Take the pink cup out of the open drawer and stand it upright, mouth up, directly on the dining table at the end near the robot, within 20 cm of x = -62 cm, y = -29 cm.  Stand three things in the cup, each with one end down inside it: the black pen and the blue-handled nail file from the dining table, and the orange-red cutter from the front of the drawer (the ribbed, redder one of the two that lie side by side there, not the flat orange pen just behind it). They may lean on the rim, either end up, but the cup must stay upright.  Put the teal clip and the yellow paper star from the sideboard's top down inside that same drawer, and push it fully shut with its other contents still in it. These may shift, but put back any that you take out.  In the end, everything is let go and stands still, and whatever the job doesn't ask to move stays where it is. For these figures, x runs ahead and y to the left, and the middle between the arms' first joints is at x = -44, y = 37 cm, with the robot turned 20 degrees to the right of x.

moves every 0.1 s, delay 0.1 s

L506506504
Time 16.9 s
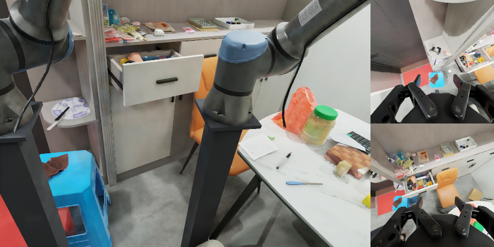C535 R539496500489588547597499524088 L363493458487587548598502522088

L513512508500499500500
L525524516500497500500
L533530520500496500500
L543540526500496500500
L548545529500496500500
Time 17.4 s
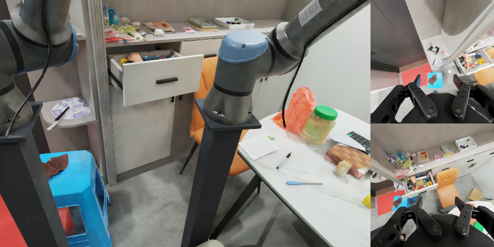C535 R539496500489588547597499524088 L372502464486587548597502525088

L552549532500495500495
L552549532500494500495
L552549532500495500494
L552549532500495500500
L552549532500495500500
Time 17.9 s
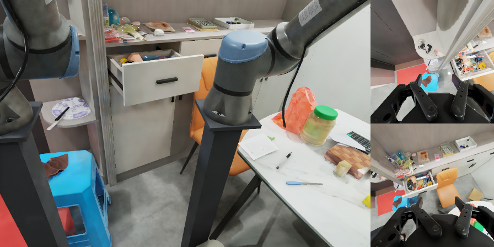C535 R539496500489588547597499524088 L394523478482587547594502533082

L552549531500494500500
L552550531500495500500
L552549531500495500500
L552549532500495500494
L553548533500495500494
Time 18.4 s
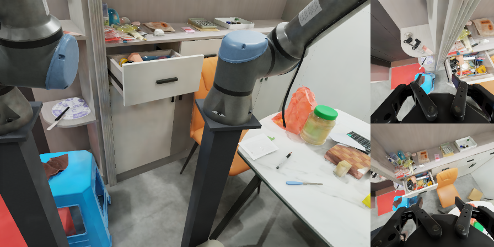C535 R539496500489588547597499524088 L417545492478587545591503540081

L552548533500495500493
L552548532500495500500
L550549533500495500500
L549551534500495500500
L545553535500495500500
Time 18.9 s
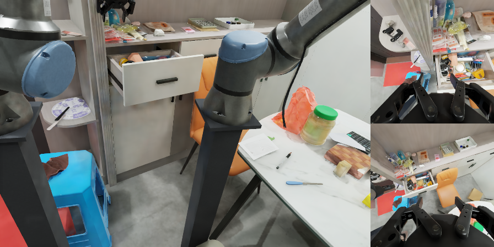C535 R539496500489588547597499524088 L440567507474587543588503548074

L543555535500495499500
L537558537500495500494
L532560538501495500494
L524562539501495500493
L519564539500495500500
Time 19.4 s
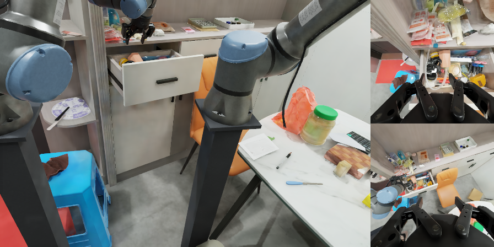C535 R539496500489588547597499524088 L457593523471587541584503554068

L513559536500496500500
L511554533500497500500
L507540524
L506530519500498500500
L503515509
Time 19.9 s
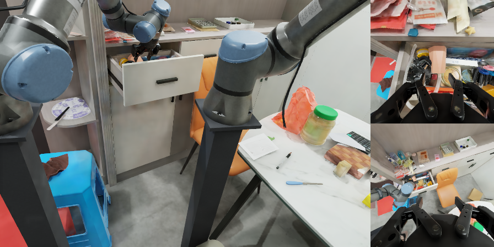C535 R539496500489588547597499524088 L462617538469587539581502559066

L502507504
hold
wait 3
L499504502498499503500
L499508504497498505500
L498513508495497508500
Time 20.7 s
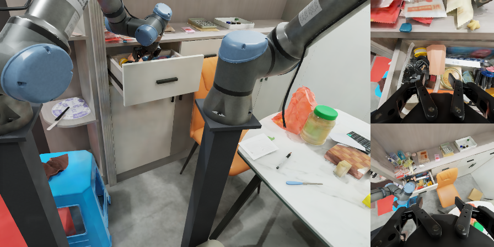C535 R539496500489588547597499524088 L463620539467587538580505560066

L498516509495496510500
L496517509496497507500
L495516507498498504500
L493515506
L493514507
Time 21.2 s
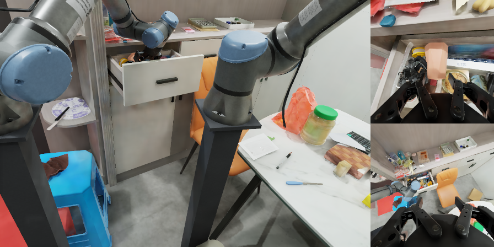C535 R539496500489588547597499524088 L461627542457585531576516563066

L494509505500500500460
L497504503500500500460
L500500502500500500460
L500500501500500500460
L500500501500500500460
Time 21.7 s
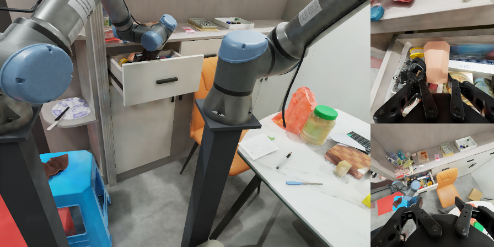C535 R539496500489588547597499524088 L459630543456585531576517563054

L500500501500500500460
hold
R497502501499497501500 L502494500
R494505502499494501500 L503489500
R489510505498488502500 L508481495
R486513506498485502500 L511476491
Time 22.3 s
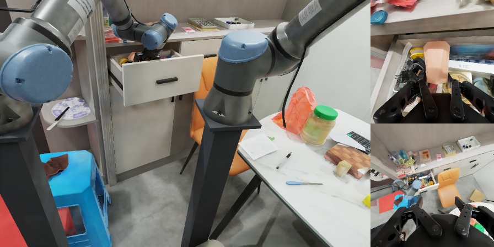C535 R537497500486588546596500528088 L460628543456585530576517563054

R481518508496479504500 L517474479
R477521508496476504500 L520475472
R472526511495470505500 L518464469
R468529512495467506500 L515452471
R466531513494464507500 L511441473504505499490
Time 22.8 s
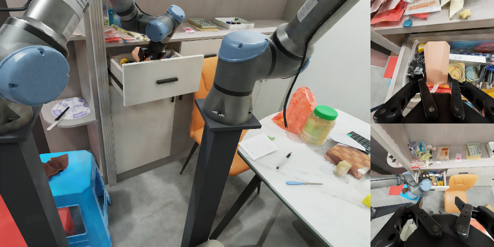C535 R526507505464589528576510565088 L468613532456585530576517563054

R466529513494463507500 L510440473506511499490
R467529513494463506500 L509447476511520498490
R467529513494463506500 L509454478514526498490
R466530512494463506500 L510458477518533497490
R467530513493463507500 L511455476519537497490
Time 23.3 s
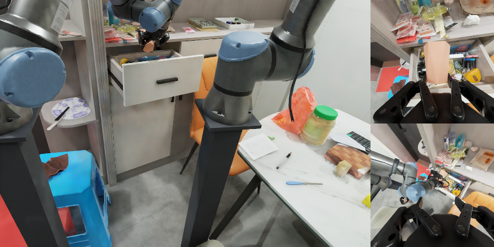C535 R512519509449586497532522592088 L472593521469580552590508543054

R467530513493463507500 L512454474520538497490
R467530513494463507500 L511455475520537497490
R466530512494463506500 L510459477518533497490
R467530512494464506500 L508463480515529498490
R470527511494467506500 L507470484512523498490
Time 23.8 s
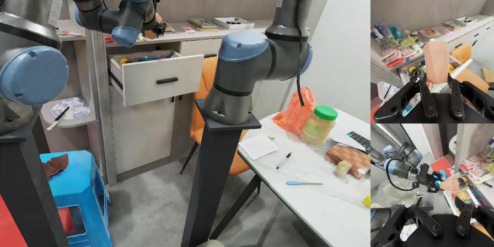C535 R496534515455578456469533589088 L477573509514559580599498485054

R474524510495470506500 L506474486511520499490
R479519508496476504500 L504482490508514499490
R482517507497480503500 L502486492506511499490
R488512505498486502500 L501492497503505499490
R490510504498489502500 L500495499
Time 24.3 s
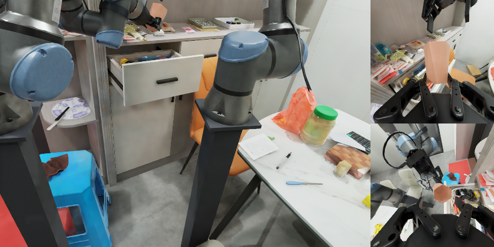C535 R487543519470572437437535569088 L479565505533549581593500463054

R495505502499494501500 L500497501
R497503501 L500498501
L500498501
L500498500
L500498500
L500498501
L500498501
L500498501
L500498501
L500498501
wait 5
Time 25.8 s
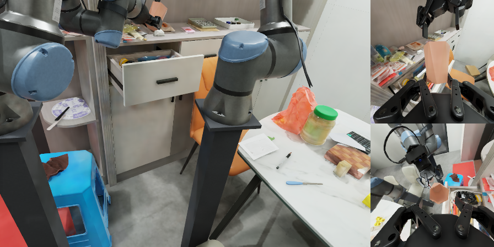C535 R486544520473571435433535566088 L479565505532549581593500463054

R497505496499501499500
R494511492498502497500
R490518487498502496500
R490520485498502496500
R491518484
R493514485
R496507491500500501460
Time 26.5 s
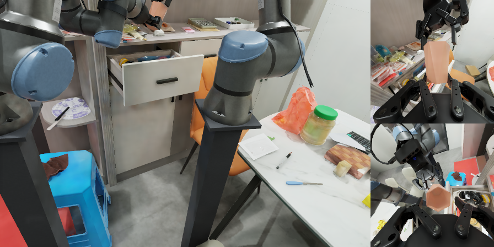C535 R482552514475570433436540566088 L479565505532549581593500463054

R499502496500500501460
R500499500500500501460
R501499500500500500460
R501499500500500500460
R501499500500500500460
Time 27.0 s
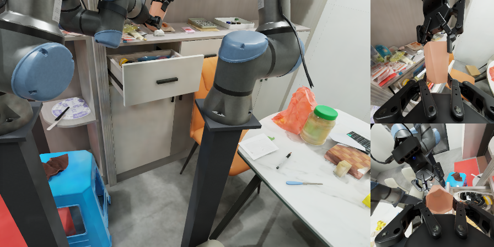C535 R481553512475570433436540566065 L479565505532549581593500463054

R500500500500500500460
hold
L500500499500500500519
L500500500500500500519
R503493506 L500500499500500500519
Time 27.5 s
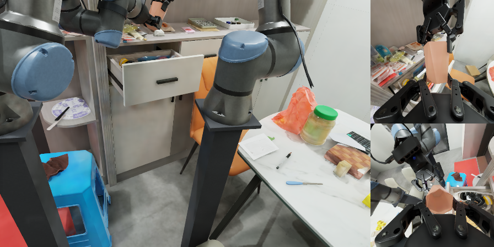C535 R481553512475570433436540566065 L479565505532548581593500463057

R506486512 L500501499500500500512
R524484513503500499490
R540487508505499499490
R560498493508498498490 L494505494497498501500
R567507483509496498490 L488508488496496501500
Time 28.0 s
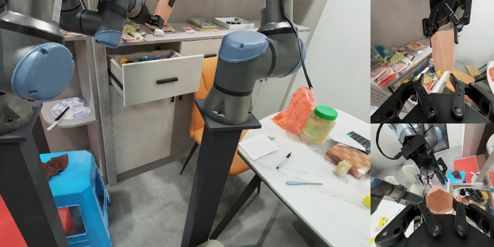C535 R493548516476574436435537567065 L479565505532549581593500463072

R573514474510496498490 L477513477492492501492
R573514475510496498490 L470516471490490501492
R573514474510497498490 L460521462487487502485
R573514474511497498490 L454524457486485502492
R573514474511496498490 L450526452484484502485
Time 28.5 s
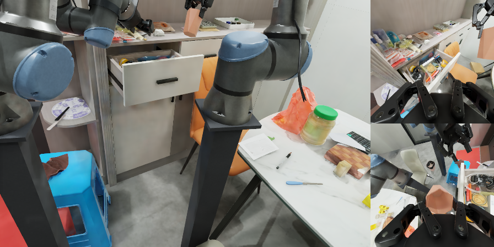C535 R523555506482582446433530568065 L467571493520560577597497476060

R573514474511496498490 L450526452484484502492
R573516473510496498490 L450526452484484502485
R572516473510497498490 L451526452484484502492
R571519471510497498490 L456522457485485502487
R570520470510497497490 L461520462487487502494
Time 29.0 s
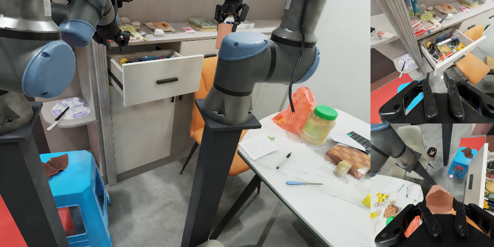C535 R558562493488591461429520568065 L443583469499580561600498504040

R568523467510497498490 L472515472491490501492
R567524467509496498490 L478512478493493501500
R565528465509497498490 L489506489496496500500
R564529464508497498490 L494503495
R561532461508497498490
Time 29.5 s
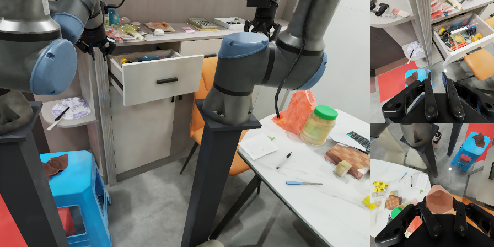C535 R585573480493596473426513566065 L435588461493585552599500514032

R559533461508497498490
R557536460508497498490
R557537459508498498490
R556538458507497499490
R555538458507498499490
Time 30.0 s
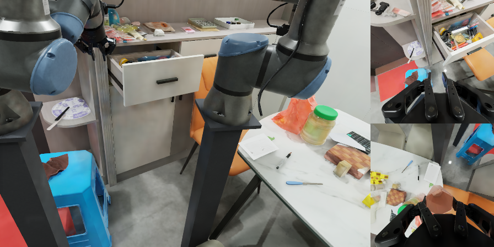C535 R612588463496599485423507564065 L435588461493585552599500515032

R555537458507497499490
R554538458507498498490
R552539459506498498490
R549541462506498499490
R543545467505498499490
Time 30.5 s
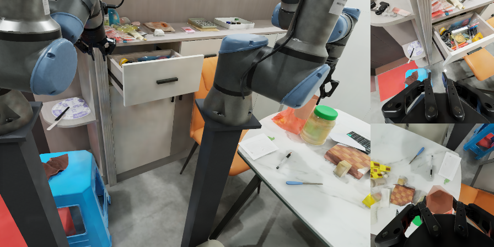C535 R638607443499600496421502561065 L435588461493585552599500515032

R538548472504498499490
R526551480
R519551486
R511543492
R509533493
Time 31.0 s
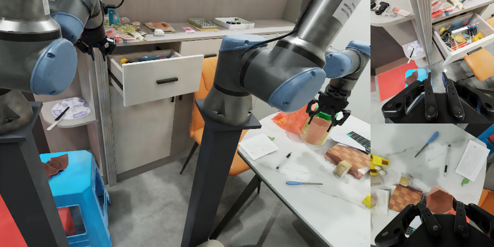C535 R650627435500600499420501560065 L435588461493585552599500515032

R504516496
R502507498
hold
hold
R499505495
R499511491
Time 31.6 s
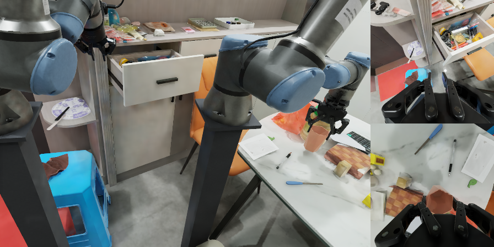C535 R652634434500600499420501560065 L435588461493585552599500515032

R498516490
R499517493
R499511497501501500523
R499505498501501500523
R500499500501500500523
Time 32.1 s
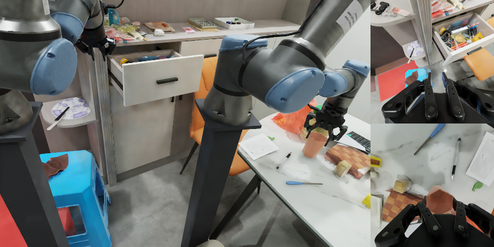C535 R652639431500600500420500560069 L435588461493585552599500515032

R499500499500500501515
hold
hold
hold
hold
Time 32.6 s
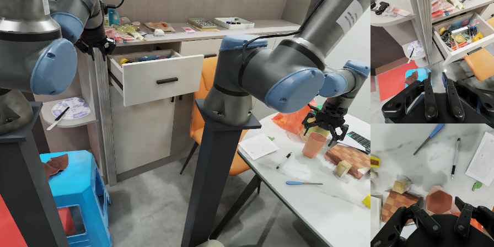C535 R651639431499600500420499560088 L435588461493585552599500515032

R500489500
R500480500
R487469496499501500486
R474467493498503501486
R451482487496506503460
R440502485495508504470
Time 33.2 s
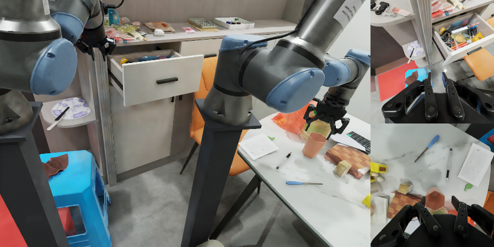C535 R646629429499600499422500562073 L435588461493585552599500515032

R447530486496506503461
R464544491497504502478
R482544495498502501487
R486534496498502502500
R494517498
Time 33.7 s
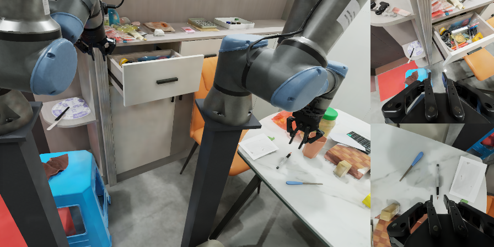C535 R628642425495600494427500568031 L435588461493585552599500515032

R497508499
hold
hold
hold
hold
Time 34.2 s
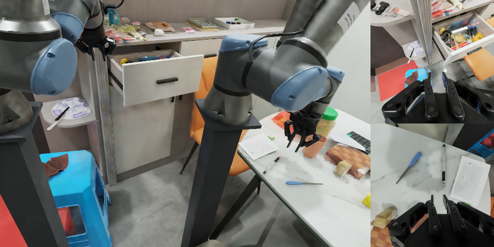C535 R627645424494600493427500569029 L435588461493585552599500515032

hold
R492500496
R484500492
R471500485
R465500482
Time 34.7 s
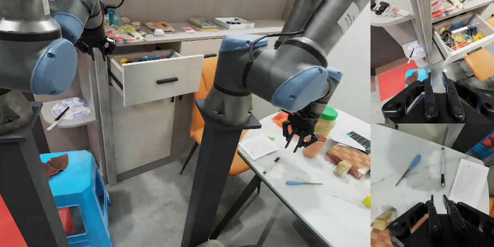C535 R623645422494600494427500568029 L435588461493585552599500515032

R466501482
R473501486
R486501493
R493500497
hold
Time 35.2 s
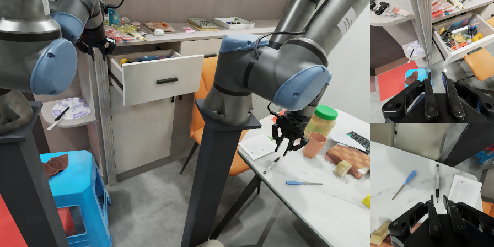C535 R612645417494600494427500568029 L435588461493585552599500515032

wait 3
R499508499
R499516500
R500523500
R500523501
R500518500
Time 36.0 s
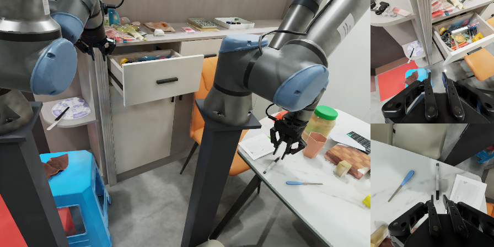C535 R612650417494600493427500568029 L435588461493585552599500515032

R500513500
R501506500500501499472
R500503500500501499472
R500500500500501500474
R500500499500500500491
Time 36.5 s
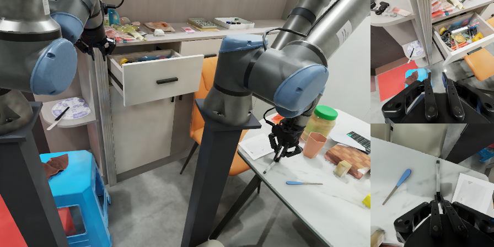C535 R612655417494600494428500569009 L435588461493585552599500515032

R500500500500500500492
R501500500500500500492
R500500499500500500492
hold
hold
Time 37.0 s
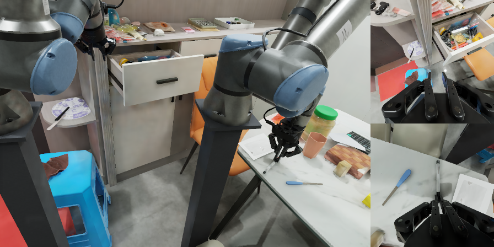C535 R612655417494600494428500569008 L435588461493585552599500515032

hold
hold
R500491500
R500481500
R505469502501507497492
R510465503501513494492
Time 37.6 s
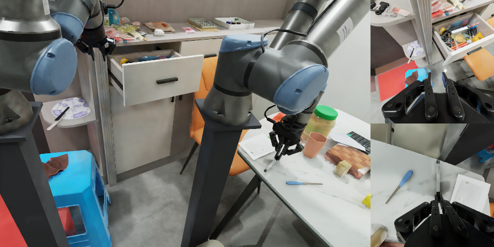C535 R612651417494600494428500570008 L435588461493585552599500515032

R516464505502522491492
R519465507503525489492
R524461508504532486492
R527456509504535484492
R530451509504540482492
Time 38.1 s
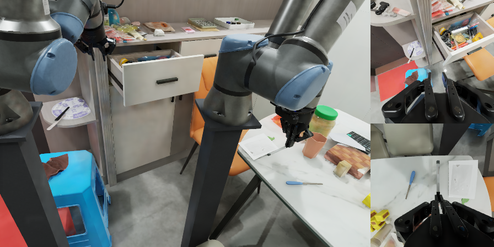C535 R621632419511599497465506594008 L435588461493585552599500515032

R530450510504541482492
R532449510504542480492
R534450511503541479492
R537462511497533471492
R540471512491526466492
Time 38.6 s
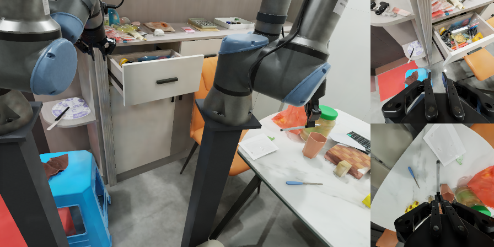C535 R636611423538591485529503596008 L435588461493585552599500515032

R539484512484518463492
R539487512483515464492
R534492511483512468492
R530492509485510471492
R523494507488509477492
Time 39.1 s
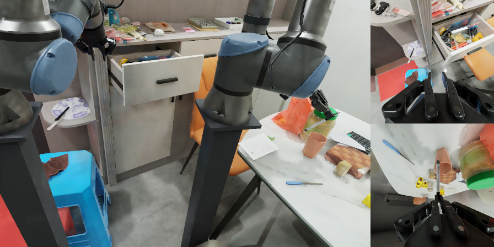C535 R652605428571553453553504585008 L435588461493585552599500515032

R520495507490507480492
R514497506493505486492
R511497505495503489492
R505498502498502495492
R503499501
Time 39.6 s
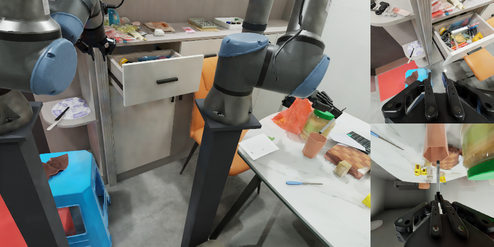C535 R658604430576532443560500580008 L435588461493585552599500515032

hold
hold
hold
hold
R500507501
R499515502
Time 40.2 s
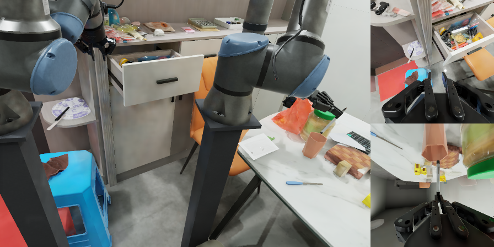C535 R658604430576531443560500580008 L435588461493585552599500515032

R499528502
R498536503
R499542502
R498543503
R499535502
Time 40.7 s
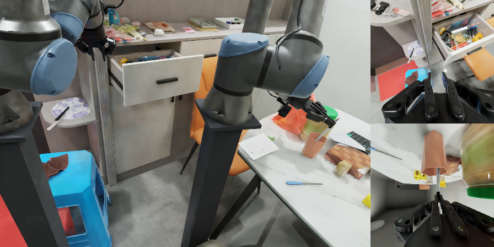C535 R658617430576531443560500580008 L435588461493585552599500515032

R499528502
R499519501
R499517500
R499510500500500500520
R500505501500500500520
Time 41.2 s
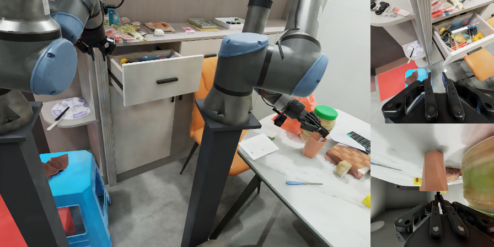C535 R657629431576531443560500580008 L435588461493585552599500515032

R500501501500500500520
R500500500500500500508
hold
hold
R493494502
R486488504
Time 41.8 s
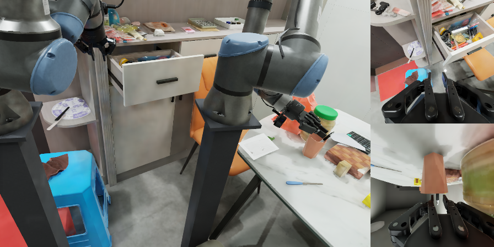C535 R657629431576531443560500580028 L435588461493585552599500515032

R476479502502503499500
R471476498505507498500
R472482487511514496500
R477491479515520495500
R478496468520526494500
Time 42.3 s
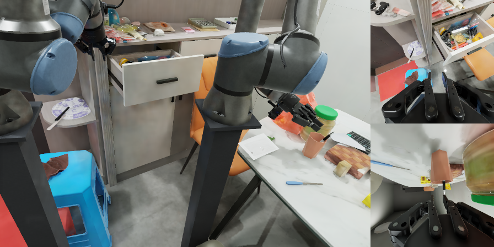C535 R647621429570534437569492572028 L435588461493585552599500515032

R476496464522530493500
R473495461525533492500
R472496460526535492500
R471495458527536492500
R471496458527536492500
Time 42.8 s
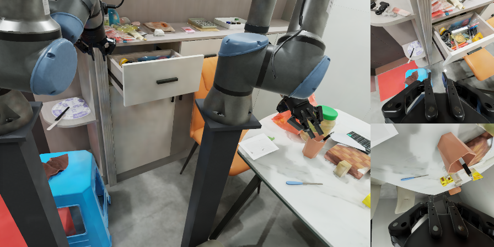C535 R636619412540553426591465524028 L435588461493585552599500515032

R474501462527536492500
R477506467527536492500
R482517476527536491500
R486525482526536491500
R489532486526536492500
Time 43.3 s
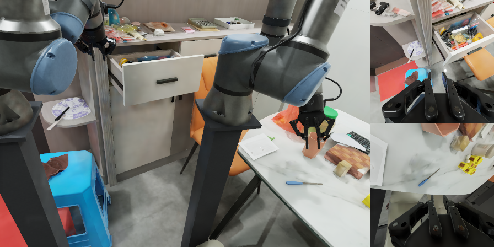C535 R625622397510580441579458456028 L435588461493585552599500515032

R489533486526536493500
R490532487525534493500
R490531488524533492500
R492527490521529493500
R492524491519526494500
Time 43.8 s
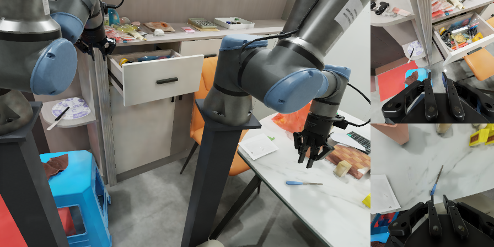C535 R621636391497597476538478410028 L435588461493585552599500515032

R494519493515520496500
R494516493513517497500
R496512496509512498500
R498509497507510498500
R499505499504505499500
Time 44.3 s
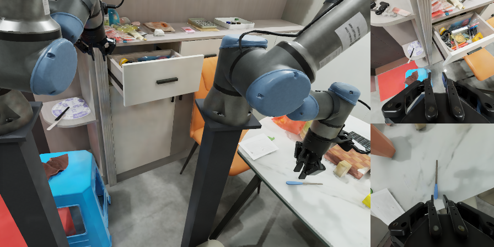C535 R619644389499600498508498400028 L435588461493585552599500515032

R499502499
hold
hold
hold
R503508501
R506516502
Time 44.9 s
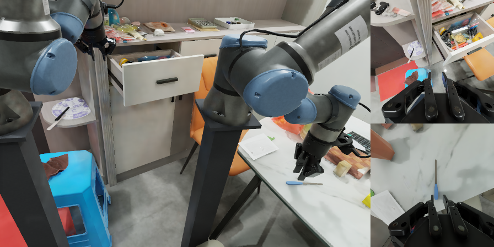C535 R619645388500600500506500400028 L435588461493585552599500515032

R508523503500499500500
R508523503
R505519503
R503513502
R500506501500500500472
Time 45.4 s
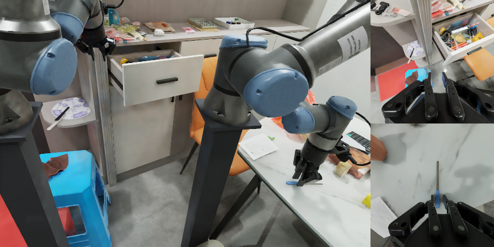C535 R621654389500600500507500400028 L435588461493585552599500515032

R501502500500500500472
R501501500500500500475
R501500500500500500488
R501500500500500500488
R500500500500500500488
hold
R500491501
R500482501499499500490
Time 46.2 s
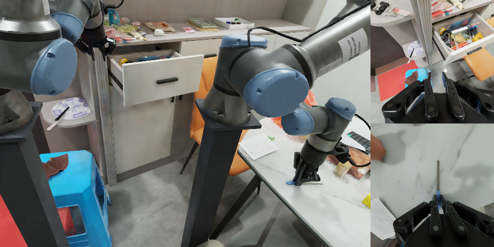C535 R622655389500600500507500400013 L435588461493585552599500515032

R502471503495494501490
R505468504491490502490
R508468507487483504490
R509470508484480505490
R512468511480474506490
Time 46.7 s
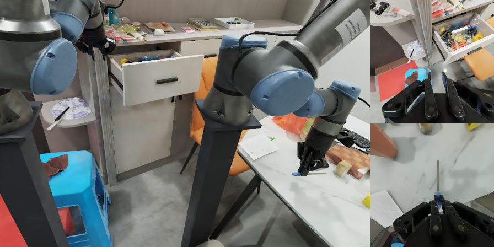C535 R623643391497599488521489403013 L435588461493585552599500515032

R514464513477472506490
R516460515474468507490
R516458516473466508490
R517456517472465508490
R517456517473465508490
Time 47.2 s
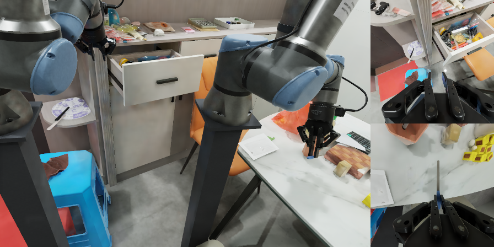C535 R629626396501587450564462433013 L435588461493585552599500515032

R517456517473466508490
R517456517473466508490
R520464520472466508490
R522471523472465508490
R526484527472465509490
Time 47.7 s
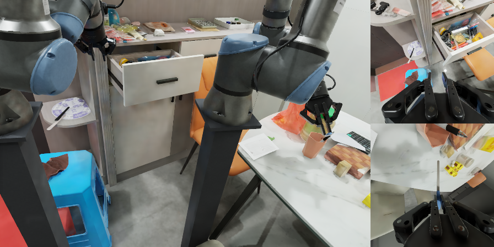C535 R638607405529557423590457502013 L435588461493585552599500515032

R527491529472465509490
R528498530473467508490
R526499530474468507490
R523499526478472507490
R520499524480475506490
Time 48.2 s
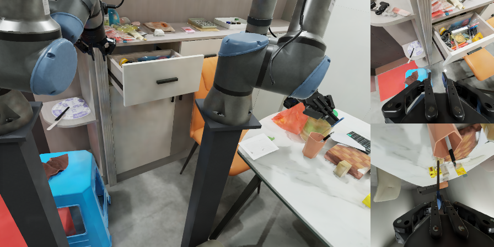C535 R648605417560533427580478556013 L435588461493585552599500515032

R516499519484480505490
R514500517486483504490
R510500512490488503490
R507500509492491502490
R503499504496495501490
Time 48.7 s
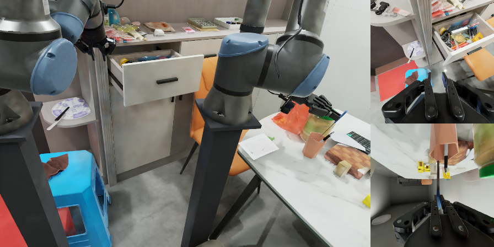C535 R655604425577522441561499579013 L435588461493585552599500515032

R501499502
hold
hold
hold
R500507501
R500514502
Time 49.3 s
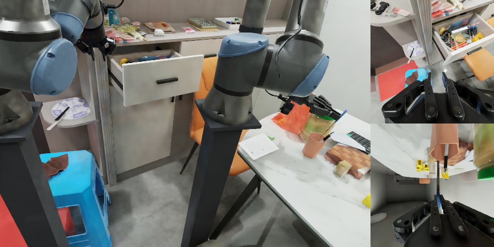C535 R655604425578522442560501580013 L435588461493585552599500515032

R499528502
R498536503
R498542502
R498542502
R498534501
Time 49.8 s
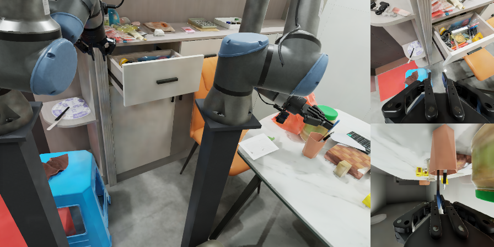C535 R655618426578522442559500580013 L435588461493585552599500515032

R498527501
R499519501
R500517500
R500510500500500500516
R500505500500500500516
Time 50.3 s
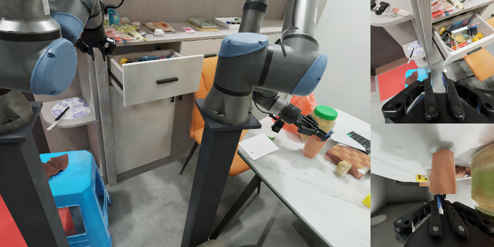C535 R654628426578522442559500580013 L435588461493585552599500515032

R500501500500500500516
R500500500500500500506
hold
hold
hold
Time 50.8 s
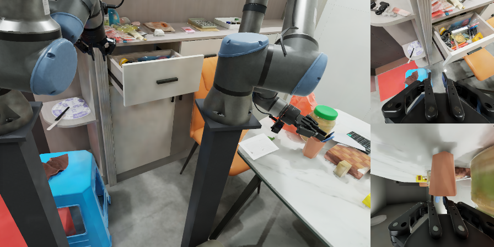C535 R654629427578522442559500580029 L435588461493585552599500515032

R493494501
R487488503
R474477511501501501500
R466472517503501503500
R455468530507502506500
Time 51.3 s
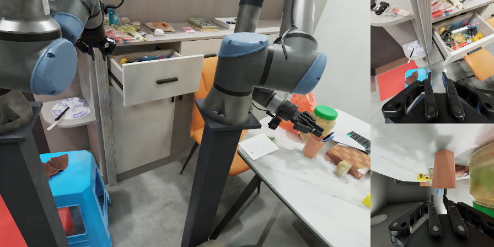C535 R648624429578523442560500580029 L435588461493585552599500515032

R450470538511503509500
R446471546513504511500
R446471545513504512500
R446471546513504512500
R446471547513504512500
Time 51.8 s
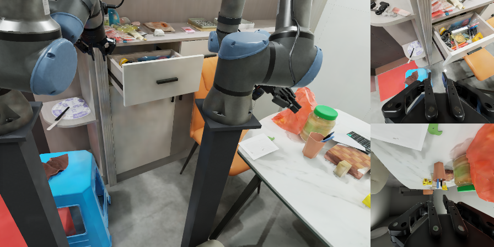C535 R623609448569546444565497576029 L435588461493585552599500515032

R444473547513504512500
R442475545513503512500
R440478544512503511500
R439479543512503510500
R437482542511503510500
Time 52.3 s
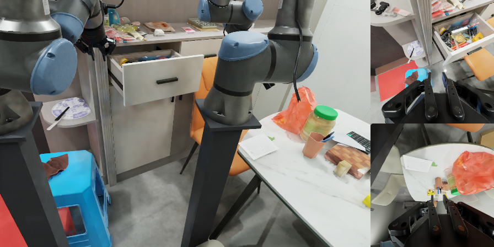C535 R597598468556567451570494572029 L435588461493585552599500515032

R436484540511503510500
R434488538510503509500
R432489537509503509500
R431493535508503508500
R430494534508503508500
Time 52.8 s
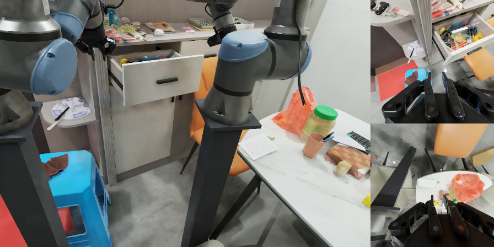C535 R570593483544580459573494568029 L435588461493585552599500515032

R430497533508503507500
R429498532508502507500
R429499532508502507500
R428499532508502507500
R429498532508502507500
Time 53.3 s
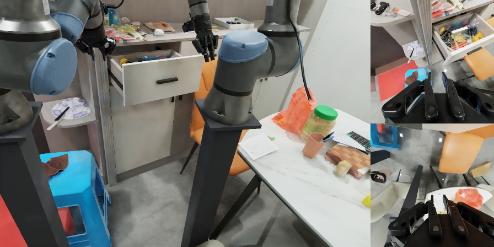C535 R539591497533589469577494564029 L435588461493585552599500515032

R429499531507502507500
R429499531507502507500
R429499532507502507500
R429498532508502507500
R429498532508503507500
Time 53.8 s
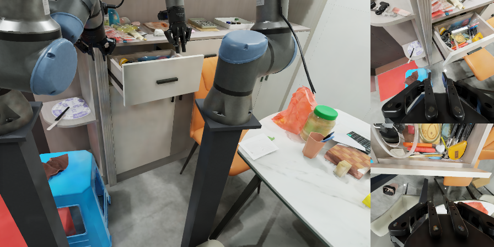C535 R503590513521596480579496561029 L435588461493585552599500515032

R429499531507503507500
R429499531507502507500
R429499531507502507500
R429499532508502507500
R429499532508503507500
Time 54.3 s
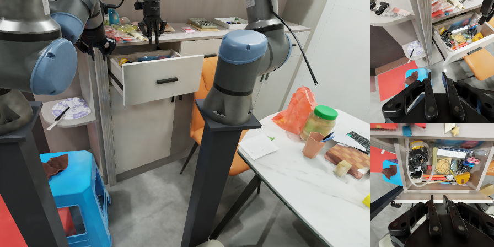C535 R475589525510599489582498557029 L435588461493585552599500515032

R429499531508502507500
R438502530506502506500
R447506529505501505500
R466511525502501502500
R477513521
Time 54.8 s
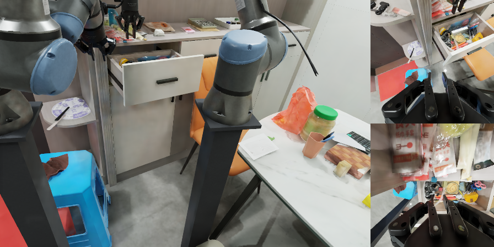C535 R447590539501600499584500555029 L435588461493585552599500515032

R492509512
R498505506
hold
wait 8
R498504502
R496509503
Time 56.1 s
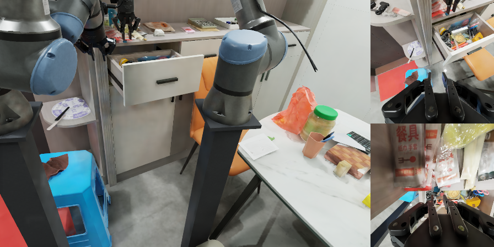C535 R443593543501600499584500555029 L435588461493585552599500515032

R495512504
R495512504
R496508503
R497505502
R498502501
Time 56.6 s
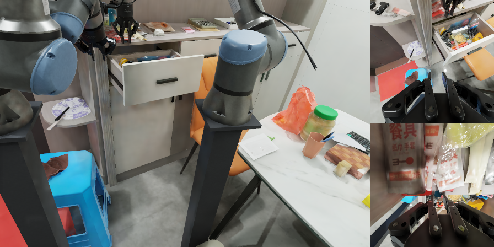C535 R442598544501600499584500555029 L435588461493585552599500515032

R499502501
R499502501
R500500500
hold
R502496498
R504492496
R504491496
R501493498
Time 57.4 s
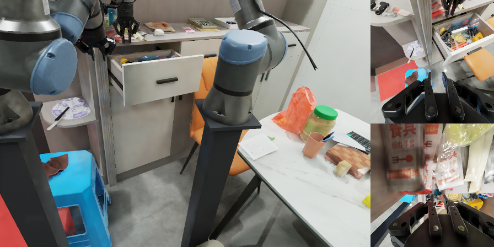C535 R443597543501600499584500555029 L435588461493585552599500515032

R499497500
R499497500
R499497500
R499497500
R499497500
R499497500
R499497500
R499498500
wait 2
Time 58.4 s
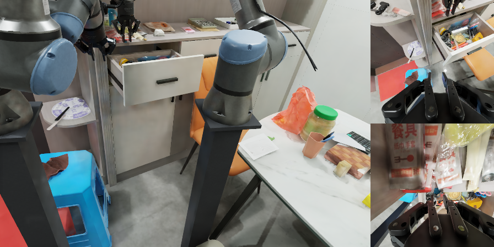C535 R443596543501600499584500555029 L435588461493585552599500515032

hold
R499500500500497500500
R499500501500495500500
R498501502500492500500
R498501502500491500500
R499503502500490500500
R499503502500491500505
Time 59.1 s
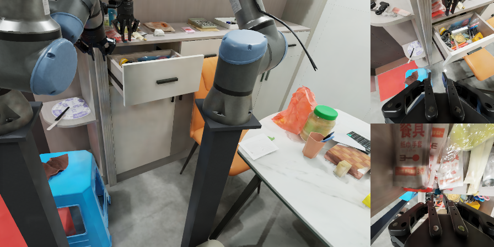C535 R442595543500600500578500562029 L435588461493585552599500515032

R499504503500491500505
R498503503500491500500
R499503502500491500500
R499503502500492500500
R500504501500496500500
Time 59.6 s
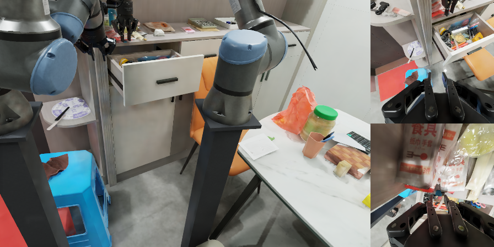C535 R441596544500600500569500573034 L435588461493585552599500515032

R500505501
R500504501
R501505500
R501505500
R501505500
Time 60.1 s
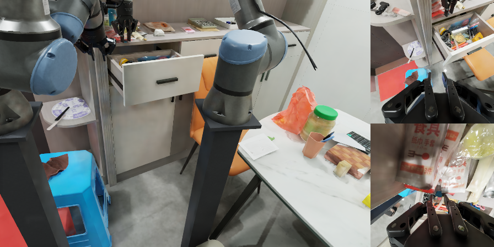C535 R441596544500600500567500574034 L435588461493585552599500515032

R501505500
R501505500
R501505500
R501505500
R501504500
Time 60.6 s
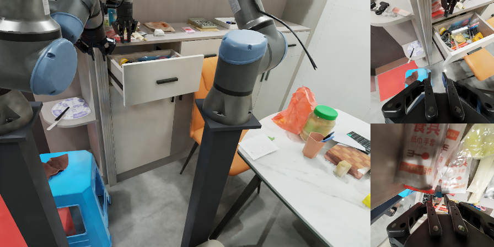C535 R441597544500600500567500574034 L435588461493585552599500515032

R502503500
R501503500
R501503500
R501503500
R501502500
R501502500
R500500500
hold
R500499500
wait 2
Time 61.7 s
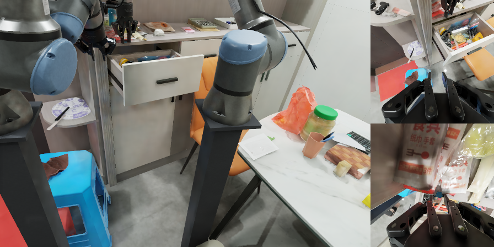C535 R441597544500600500567500574034 L435588461493585552599500515032

R500499501
R501499501
R501499501500500500467
R501500501500500500467
R501500501500500500470
R501500501500500500481
R500500500500500500481
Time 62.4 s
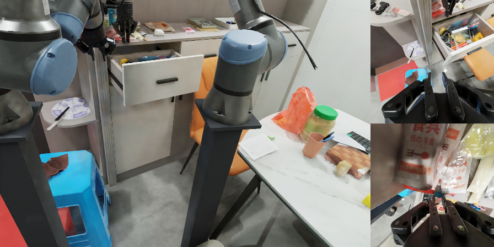C535 R441597545500600500567500574020 L435588461493585552599500515032

R500500500500500500481
R504497494
R508494489
R519499485503502502490
R527506486505504504490
R541523496509508508490
R548534508512511511490
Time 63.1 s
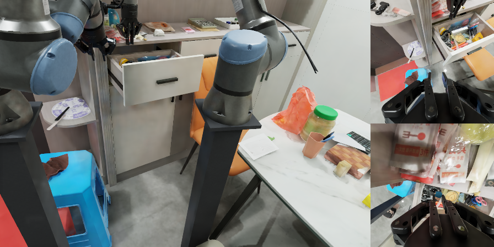C535 R450599540496600505570499572020 L435588461493585552599500515032

R553544515514513512490
R552545515514514512490
R546549513512512510490
R538551511510510509490
R522551507506505505490
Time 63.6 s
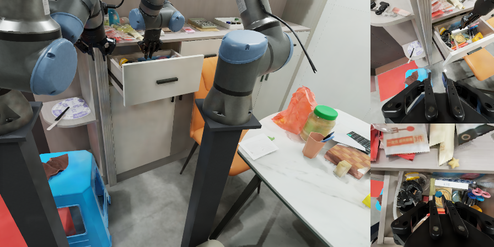C535 R470617546482595526582500558020 L435588461493585552599500515032

R511551504503503502490
R502541502
R500532502
R499519500
R500513500
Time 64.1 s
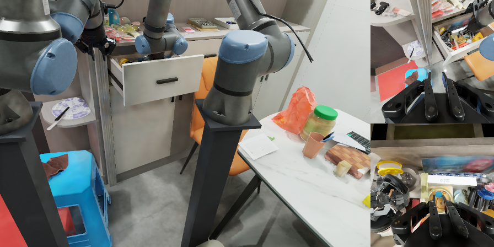C535 R474635548480593530584500555020 L435588461493585552599500515032

R500506499499500500514
R500503500499500500509
R500501499499500500509
hold
hold
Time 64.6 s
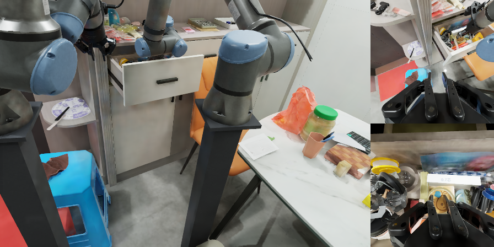C535 R474637548480593530584500555029 L435588461493585552599500515032

hold
hold
R501491499
R501482498
R502463497
R503452496
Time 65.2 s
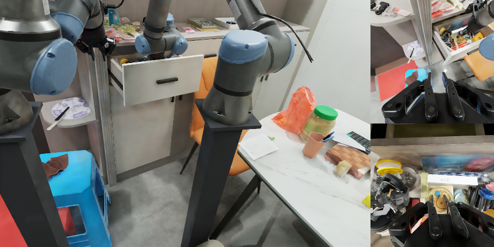C535 R474633548481594530584500555029 L435588461493585552599500515032

R503435495
R503428495
R501427498499493498500
R500432501498487496500
R496453508495477492500
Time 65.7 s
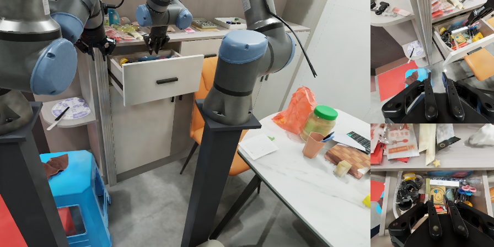C535 R475602546481594527579499561029 L435588461493585552599500515032

R493471513493472489500
R490485517491466487500
R491487517491464486500
R492488517492467488500
R493490515493470488500
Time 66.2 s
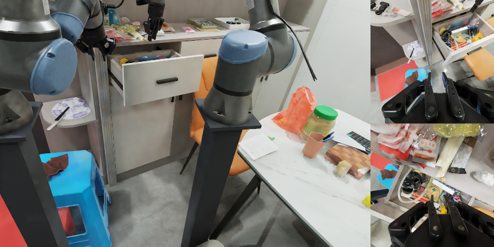C535 R471592553491599507540497592029 L435588461493585552599500515032

R492495516494476491500
R490499518495480492500
R488507519497489496500
R488511518499495498500
R492510511
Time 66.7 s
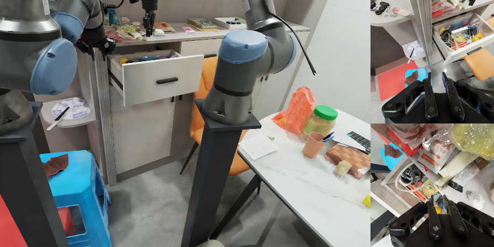C535 R467592560500600500515500599029 L435588461493585552599500515032

R497505505
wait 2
R500502500
R499503500
R499504500
R499504501
R499503501
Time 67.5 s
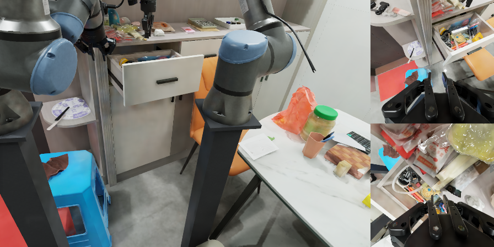C535 R466593562500600500515500599029 L435588461493585552599500515032

R498503500
R498503500
R498504500
R498503500
R498503500
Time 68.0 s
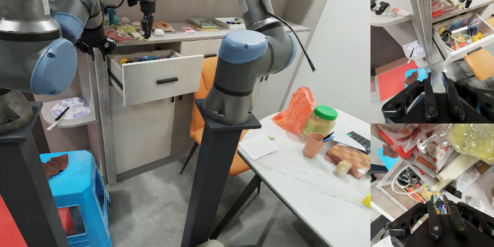C535 R466594562500600500515500599029 L435588461493585552599500515032

R498503500
R498503501
R497503501
R497503501
R497503500
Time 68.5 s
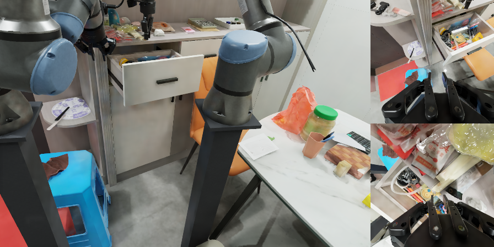C535 R465595562500600500515500599029 L435588461493585552599500515032

R498503500
R498503500
R498503500
R498503500
R498503500
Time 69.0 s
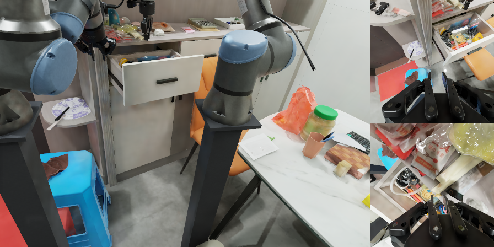C535 R465596562500600500515500599029 L435588461493585552599500515032

R498503500
R498503500
R498502500
R498501500
R499501500
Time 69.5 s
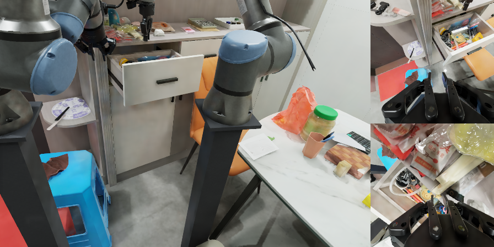C535 R464597562500600500515500599029 L435588461493585552599500515032

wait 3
R499501500500500500472
R499501500500500500472
R499500500500500500474
R499500500500500500484
R499500500500500500484
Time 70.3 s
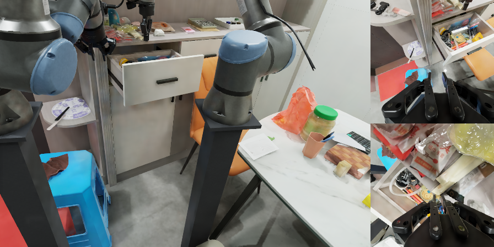C535 R464597562500600500515500599017 L435588461493585552599500515032

R499500500500500500484
R503497493
R508494486
R517500474500499503490
R522507469501498507490
R526530470502495516490
R526546476503493522490
R523560482503492524490
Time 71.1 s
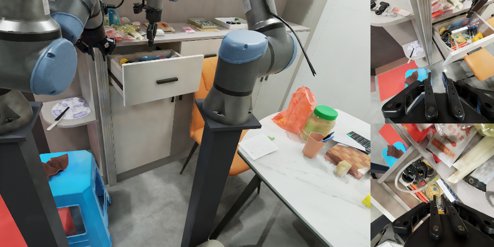C535 R472603551488599501511501599017 L435588461493585552599500515032

R520564484502493521490
R512561492501496513490
R507557496500498507490
R501544500
R501535501
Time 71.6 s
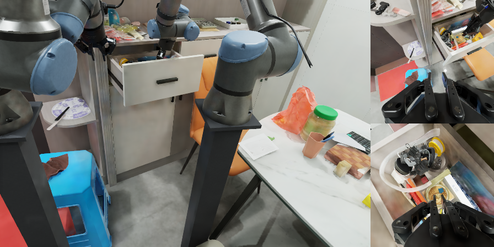C535 R478630546465594501503500600017 L435588461493585552599500515032

R500520502
R500513501
R500504501500500500514
R500501501500500500507
R500499501500500500507
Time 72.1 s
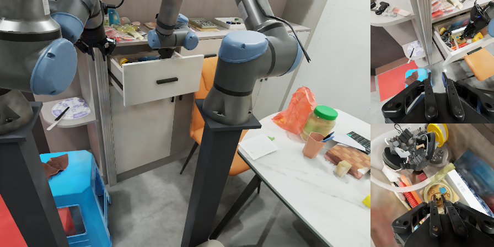C535 R478638547464593501503500600021 L435588461493585552599500515032

hold
hold
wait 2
R502491499
R503484499
R507471496499497500500
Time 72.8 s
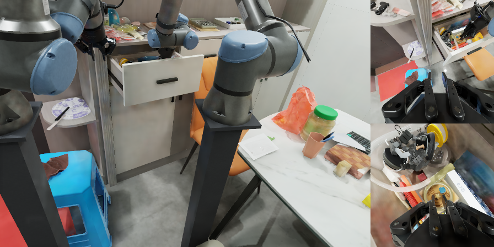C535 R478635546464593501503500600024 L435588461493585552599500515032

R510465494497494501500
R513472490493487502500
R513486489490482504500
R515496488487477505500
R516498487486475505500
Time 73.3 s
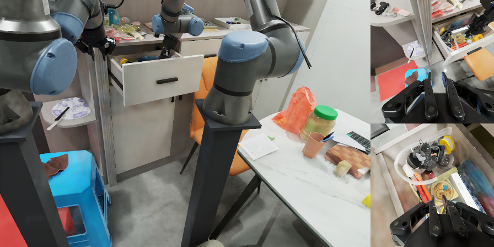C535 R483626543463592486486510599024 L435588461493585552599500515032

R517499486486475504500
R515500487487476504500
R513500490489481504500
R511500492491484503500
R508500494494489502500
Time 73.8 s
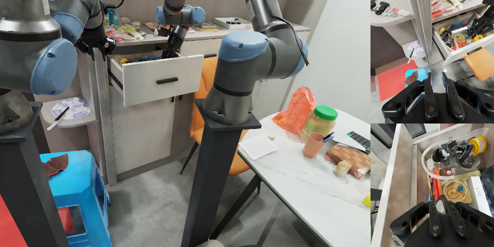C535 R490625538468583455452526584024 L435588461493585552599500515032

R506500495495491502500
R503501497497496501500
R501501499
hold
hold
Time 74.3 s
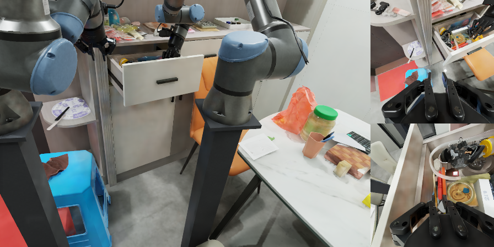C535 R491625536471580448443529577024 L435588461493585552599500515032

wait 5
R500504499
R499508498
R498511496
R498510495
R498510495
R499510496
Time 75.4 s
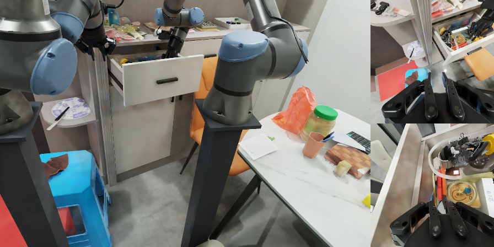C535 R491628535471580448443529577024 L435588461493585552599500515032

R499511496
R499509496
R499508496
R500508496
R500508497
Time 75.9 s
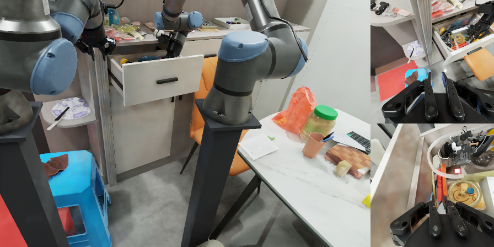C535 R490632534471580448443529577024 L435588461493585552599500515032

R500506498
R500504499
R500504499
R499504499
R499504500
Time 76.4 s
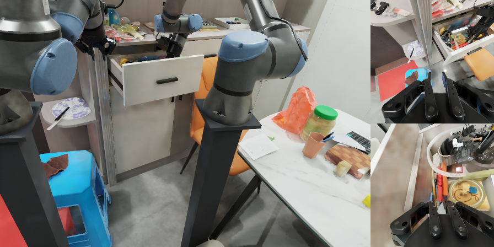C535 R491635534471580448443529577024 L435588461493585552599500515032

R498503500
R498502502
R495501502
R494501502
R492502498
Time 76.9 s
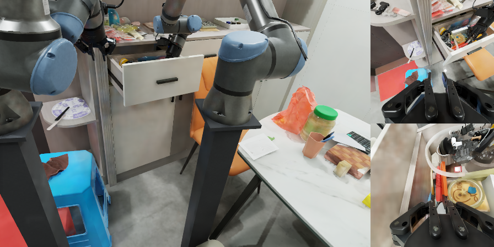C535 R489636534471580448443529577024 L435588461493585552599500515032

R493503496
R492503495
R493504494
R494504495
R496505496
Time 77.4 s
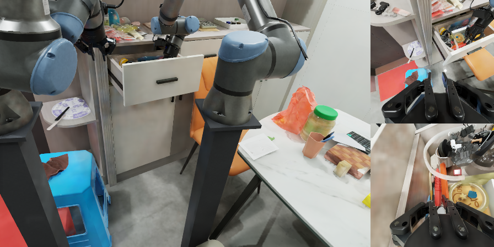C535 R486637533471580448443529577024 L435588461493585552599500515032

R499503498
R500502498
R500501498
R500501498
R500501498
R500501498
R500502498
R500502498
R500501498500500500477
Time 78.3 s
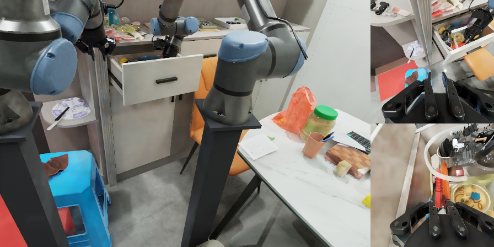C535 R486637533471580448443529577024 L435588461493585552599500515032

R500501498500500500477
R501501498500500500479
R501501499500499499481
R501501499500499499481
R501501499500499499481
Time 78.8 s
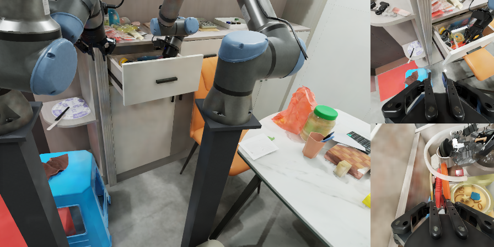C535 R485637533471580448443529577019 L435588461493585552599500515032

hold
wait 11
R500498498501500497490
R500496498503500494490
R500492498507500489490
R501488499510500486490
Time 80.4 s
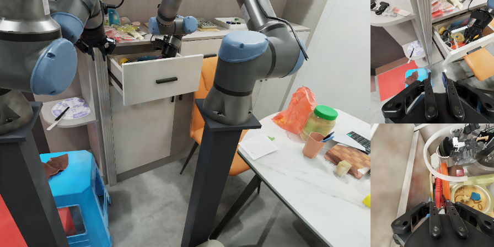C535 R485637532476584451445530578019 L435588461493585552599500515032

R509483504511500485490
R517480509510500485490
R526473514507500488490
R529467514506500489490
R527449512504502492490
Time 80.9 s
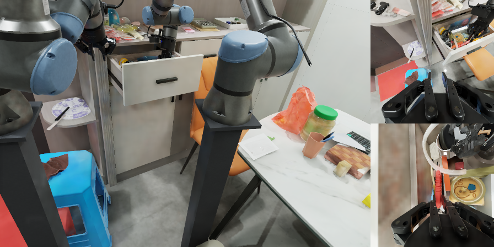C535 R492629535494592462451530582019 L435588461493585552599500515032

R523434510503504493490
R521422506501505494490
R521421506502505493490
R532428497502506491490
R543435489503508489490
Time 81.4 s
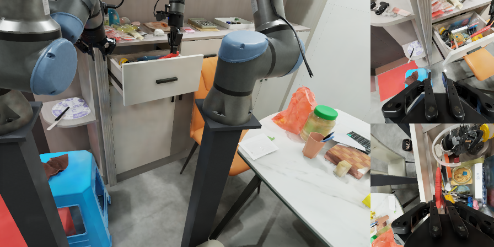C535 R502600539503594466460532586019 L435588461493585552599500515032

R558456475502509487490
R565473467502510486490
R570490460502511485490
R570494459503511486490
R570497458503510486490
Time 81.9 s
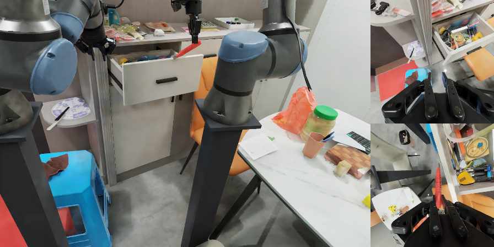C535 R528584526517593468480536591019 L435588461493585552599500515032

R570497458503510486490
R569498458503510485490
R569498457503511485490
R569499456503510486490
R569500455502511486490
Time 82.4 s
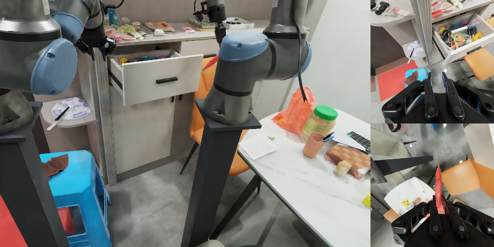C535 R559584508533589468503533594019 L435588461493585552599500515032

R567502453502510486490
R566503453502510486490
R564505451503509486490
R564506450503510487490
R562508448503510487490
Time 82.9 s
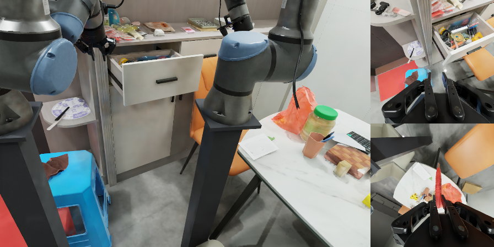C535 R589585487546582465524527593019 L435588461493585552599500515032

R561509447502510487490
R559512446502509487490
R559512445502509487490
R558513445502509487490
R558513444502509487490
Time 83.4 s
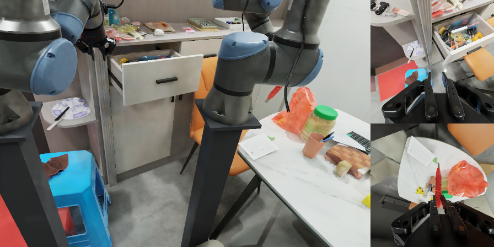C535 R616590463556573460542517589019 L435588461493585552599500515032

R557514444502509488490
R557514443502509488490
R552512448502508489490
R547511452501507490490
R534508465501505492490
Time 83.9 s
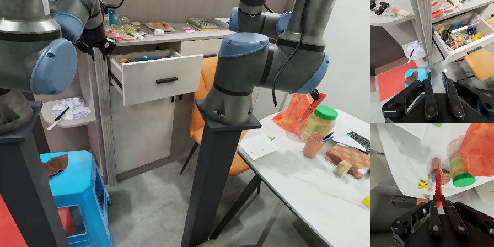C535 R641596440563563455556504583019 L435588461493585552599500515032

R526507473500504494490
R512503487500502497490
R506501493
hold
hold
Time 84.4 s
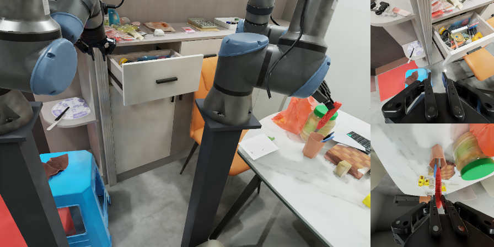C535 R650599431565559452560500580019 L435588461493585552599500515032

hold
R500509499
R500519499
R500537497
R500546497
R500546496
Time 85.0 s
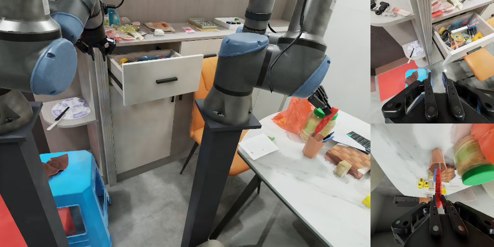C535 R650607431565560452560500580019 L435588461493585552599500515032

R500538497
R500527498
R500522499
R500512500500500500518
R500506500500500500518
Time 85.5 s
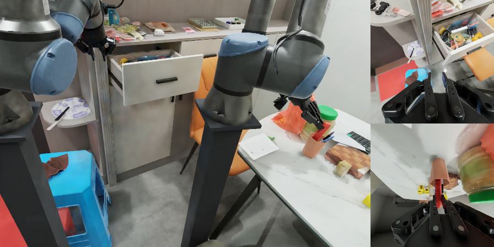C535 R650621430564559452560500580019 L435588461493585552599500515032

R500500500500500500518
R500500500500500500509
hold
hold
hold
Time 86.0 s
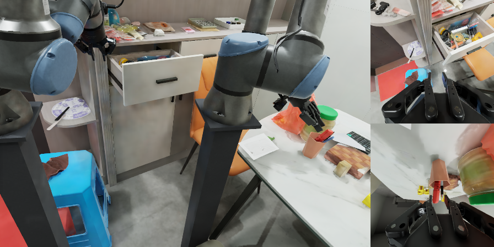C535 R650622430564559452560500580037 L435588461493585552599500515032

R494494504 L508504504502498501500
R489489508 L515508508503496501500
R476476512 L530515517504492502500
R468468511 L538520522505489502500
R457455503 L552527529507486503500
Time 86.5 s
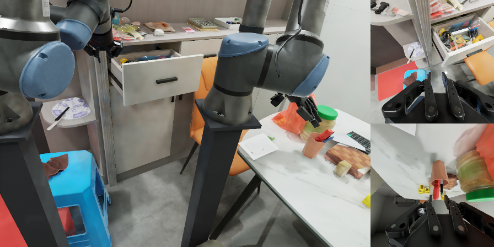C535 R645617433564559452560500580037 L441591464488583554598501521032

R453450495 L557530530508484503500
R455451490 L561532533509483503500
R459456492 L561533532509483503500
R470468493 L556532535508484503500
R477476495 L552530537507486502500
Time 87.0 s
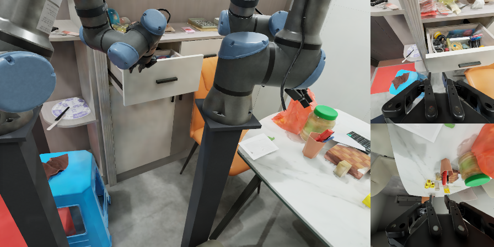C535 R626596431564559452560500580037 L467605479469575559589501545032

R489489496 L536526542504491502500
R495495498 L524523544502495501500
L511516538
L507512530
L502506515
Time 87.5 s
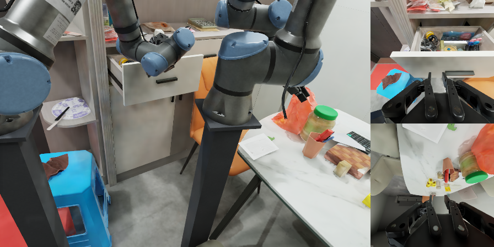C535 R621592430564560452560500580037 L480615498461571559584500555032

L501503507
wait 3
L497501504
L494501509
L491500513
L491500515
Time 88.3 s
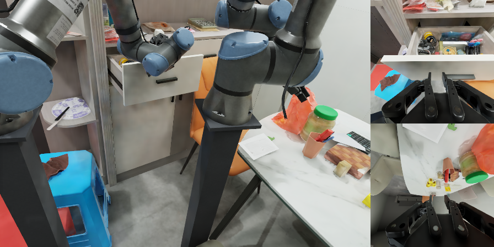C535 R621592430565559452560500580037 L479616501461571559584500555032

L486500522
L481500530
L476500537
L475500539
L473500541
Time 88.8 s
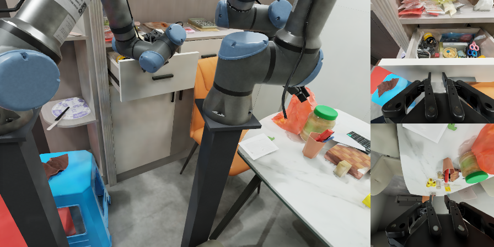C535 R621592430565559452560500580037 L471616515461571559584500555032

L473500541
L473500542
L473501541
L473500541
L473500541
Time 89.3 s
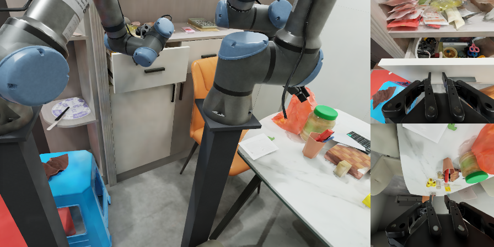C535 R621592430565559452560500580037 L460616531461571559584500555032

L476500537
L479501532
L486501521
L490501515
L493501509
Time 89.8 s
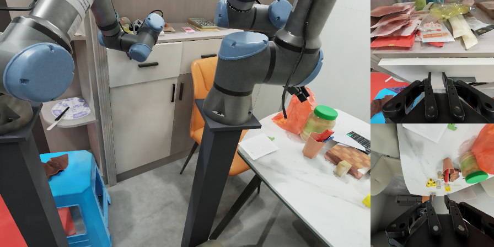C535 R621592430565559452560500580037 L451616545461571559584500555032

L493501509
L495501506
L497501503
L500501500
hold
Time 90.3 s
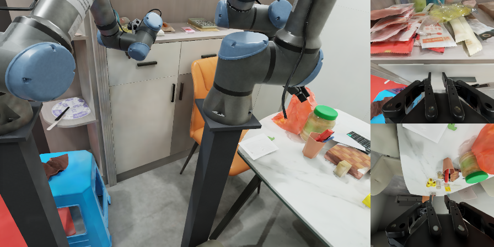C535 R621592430565559452560500580037 L449616548461571559584500555032

hold
L499501501
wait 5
L503496493
L506493486
L512485472
L517480464
L519476458
L520477458
L515481466
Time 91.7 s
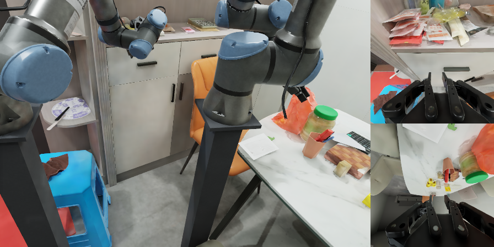C535 R621592430565559452560500580037 L454609535461571559584500555032

L512485474
L506492487
L504495494
hold
hold
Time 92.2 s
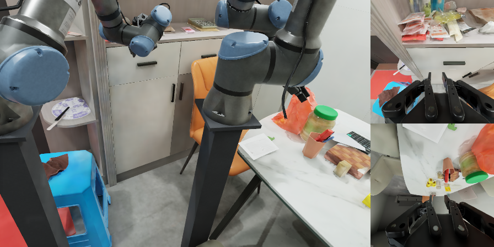C535 R621592430565559452560500580037 L458605527461571559584500555032

hold
hold
hold
hold
hold
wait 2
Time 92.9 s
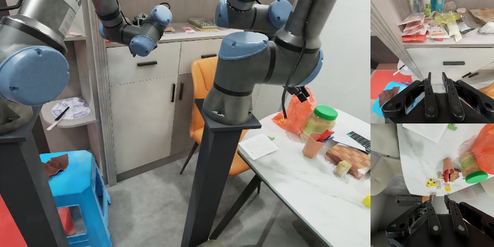C535 R621592430565559452560500580037 L458605527461571559584500555032

hold
hold
hold
hold
hold
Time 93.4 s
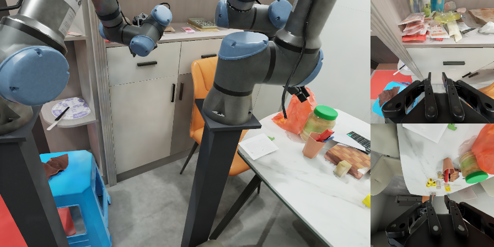C535 R621592430565559452560500580037 L458605526461571559584500555032

hold
hold
hold
hold
hold
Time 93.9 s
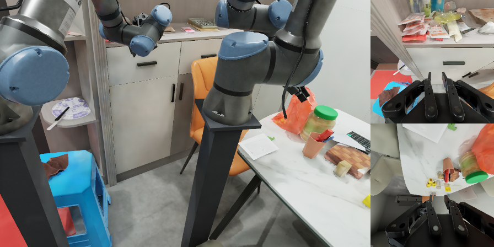C535 R621592430565559452560500580037 L458605526461571559584500555032

done
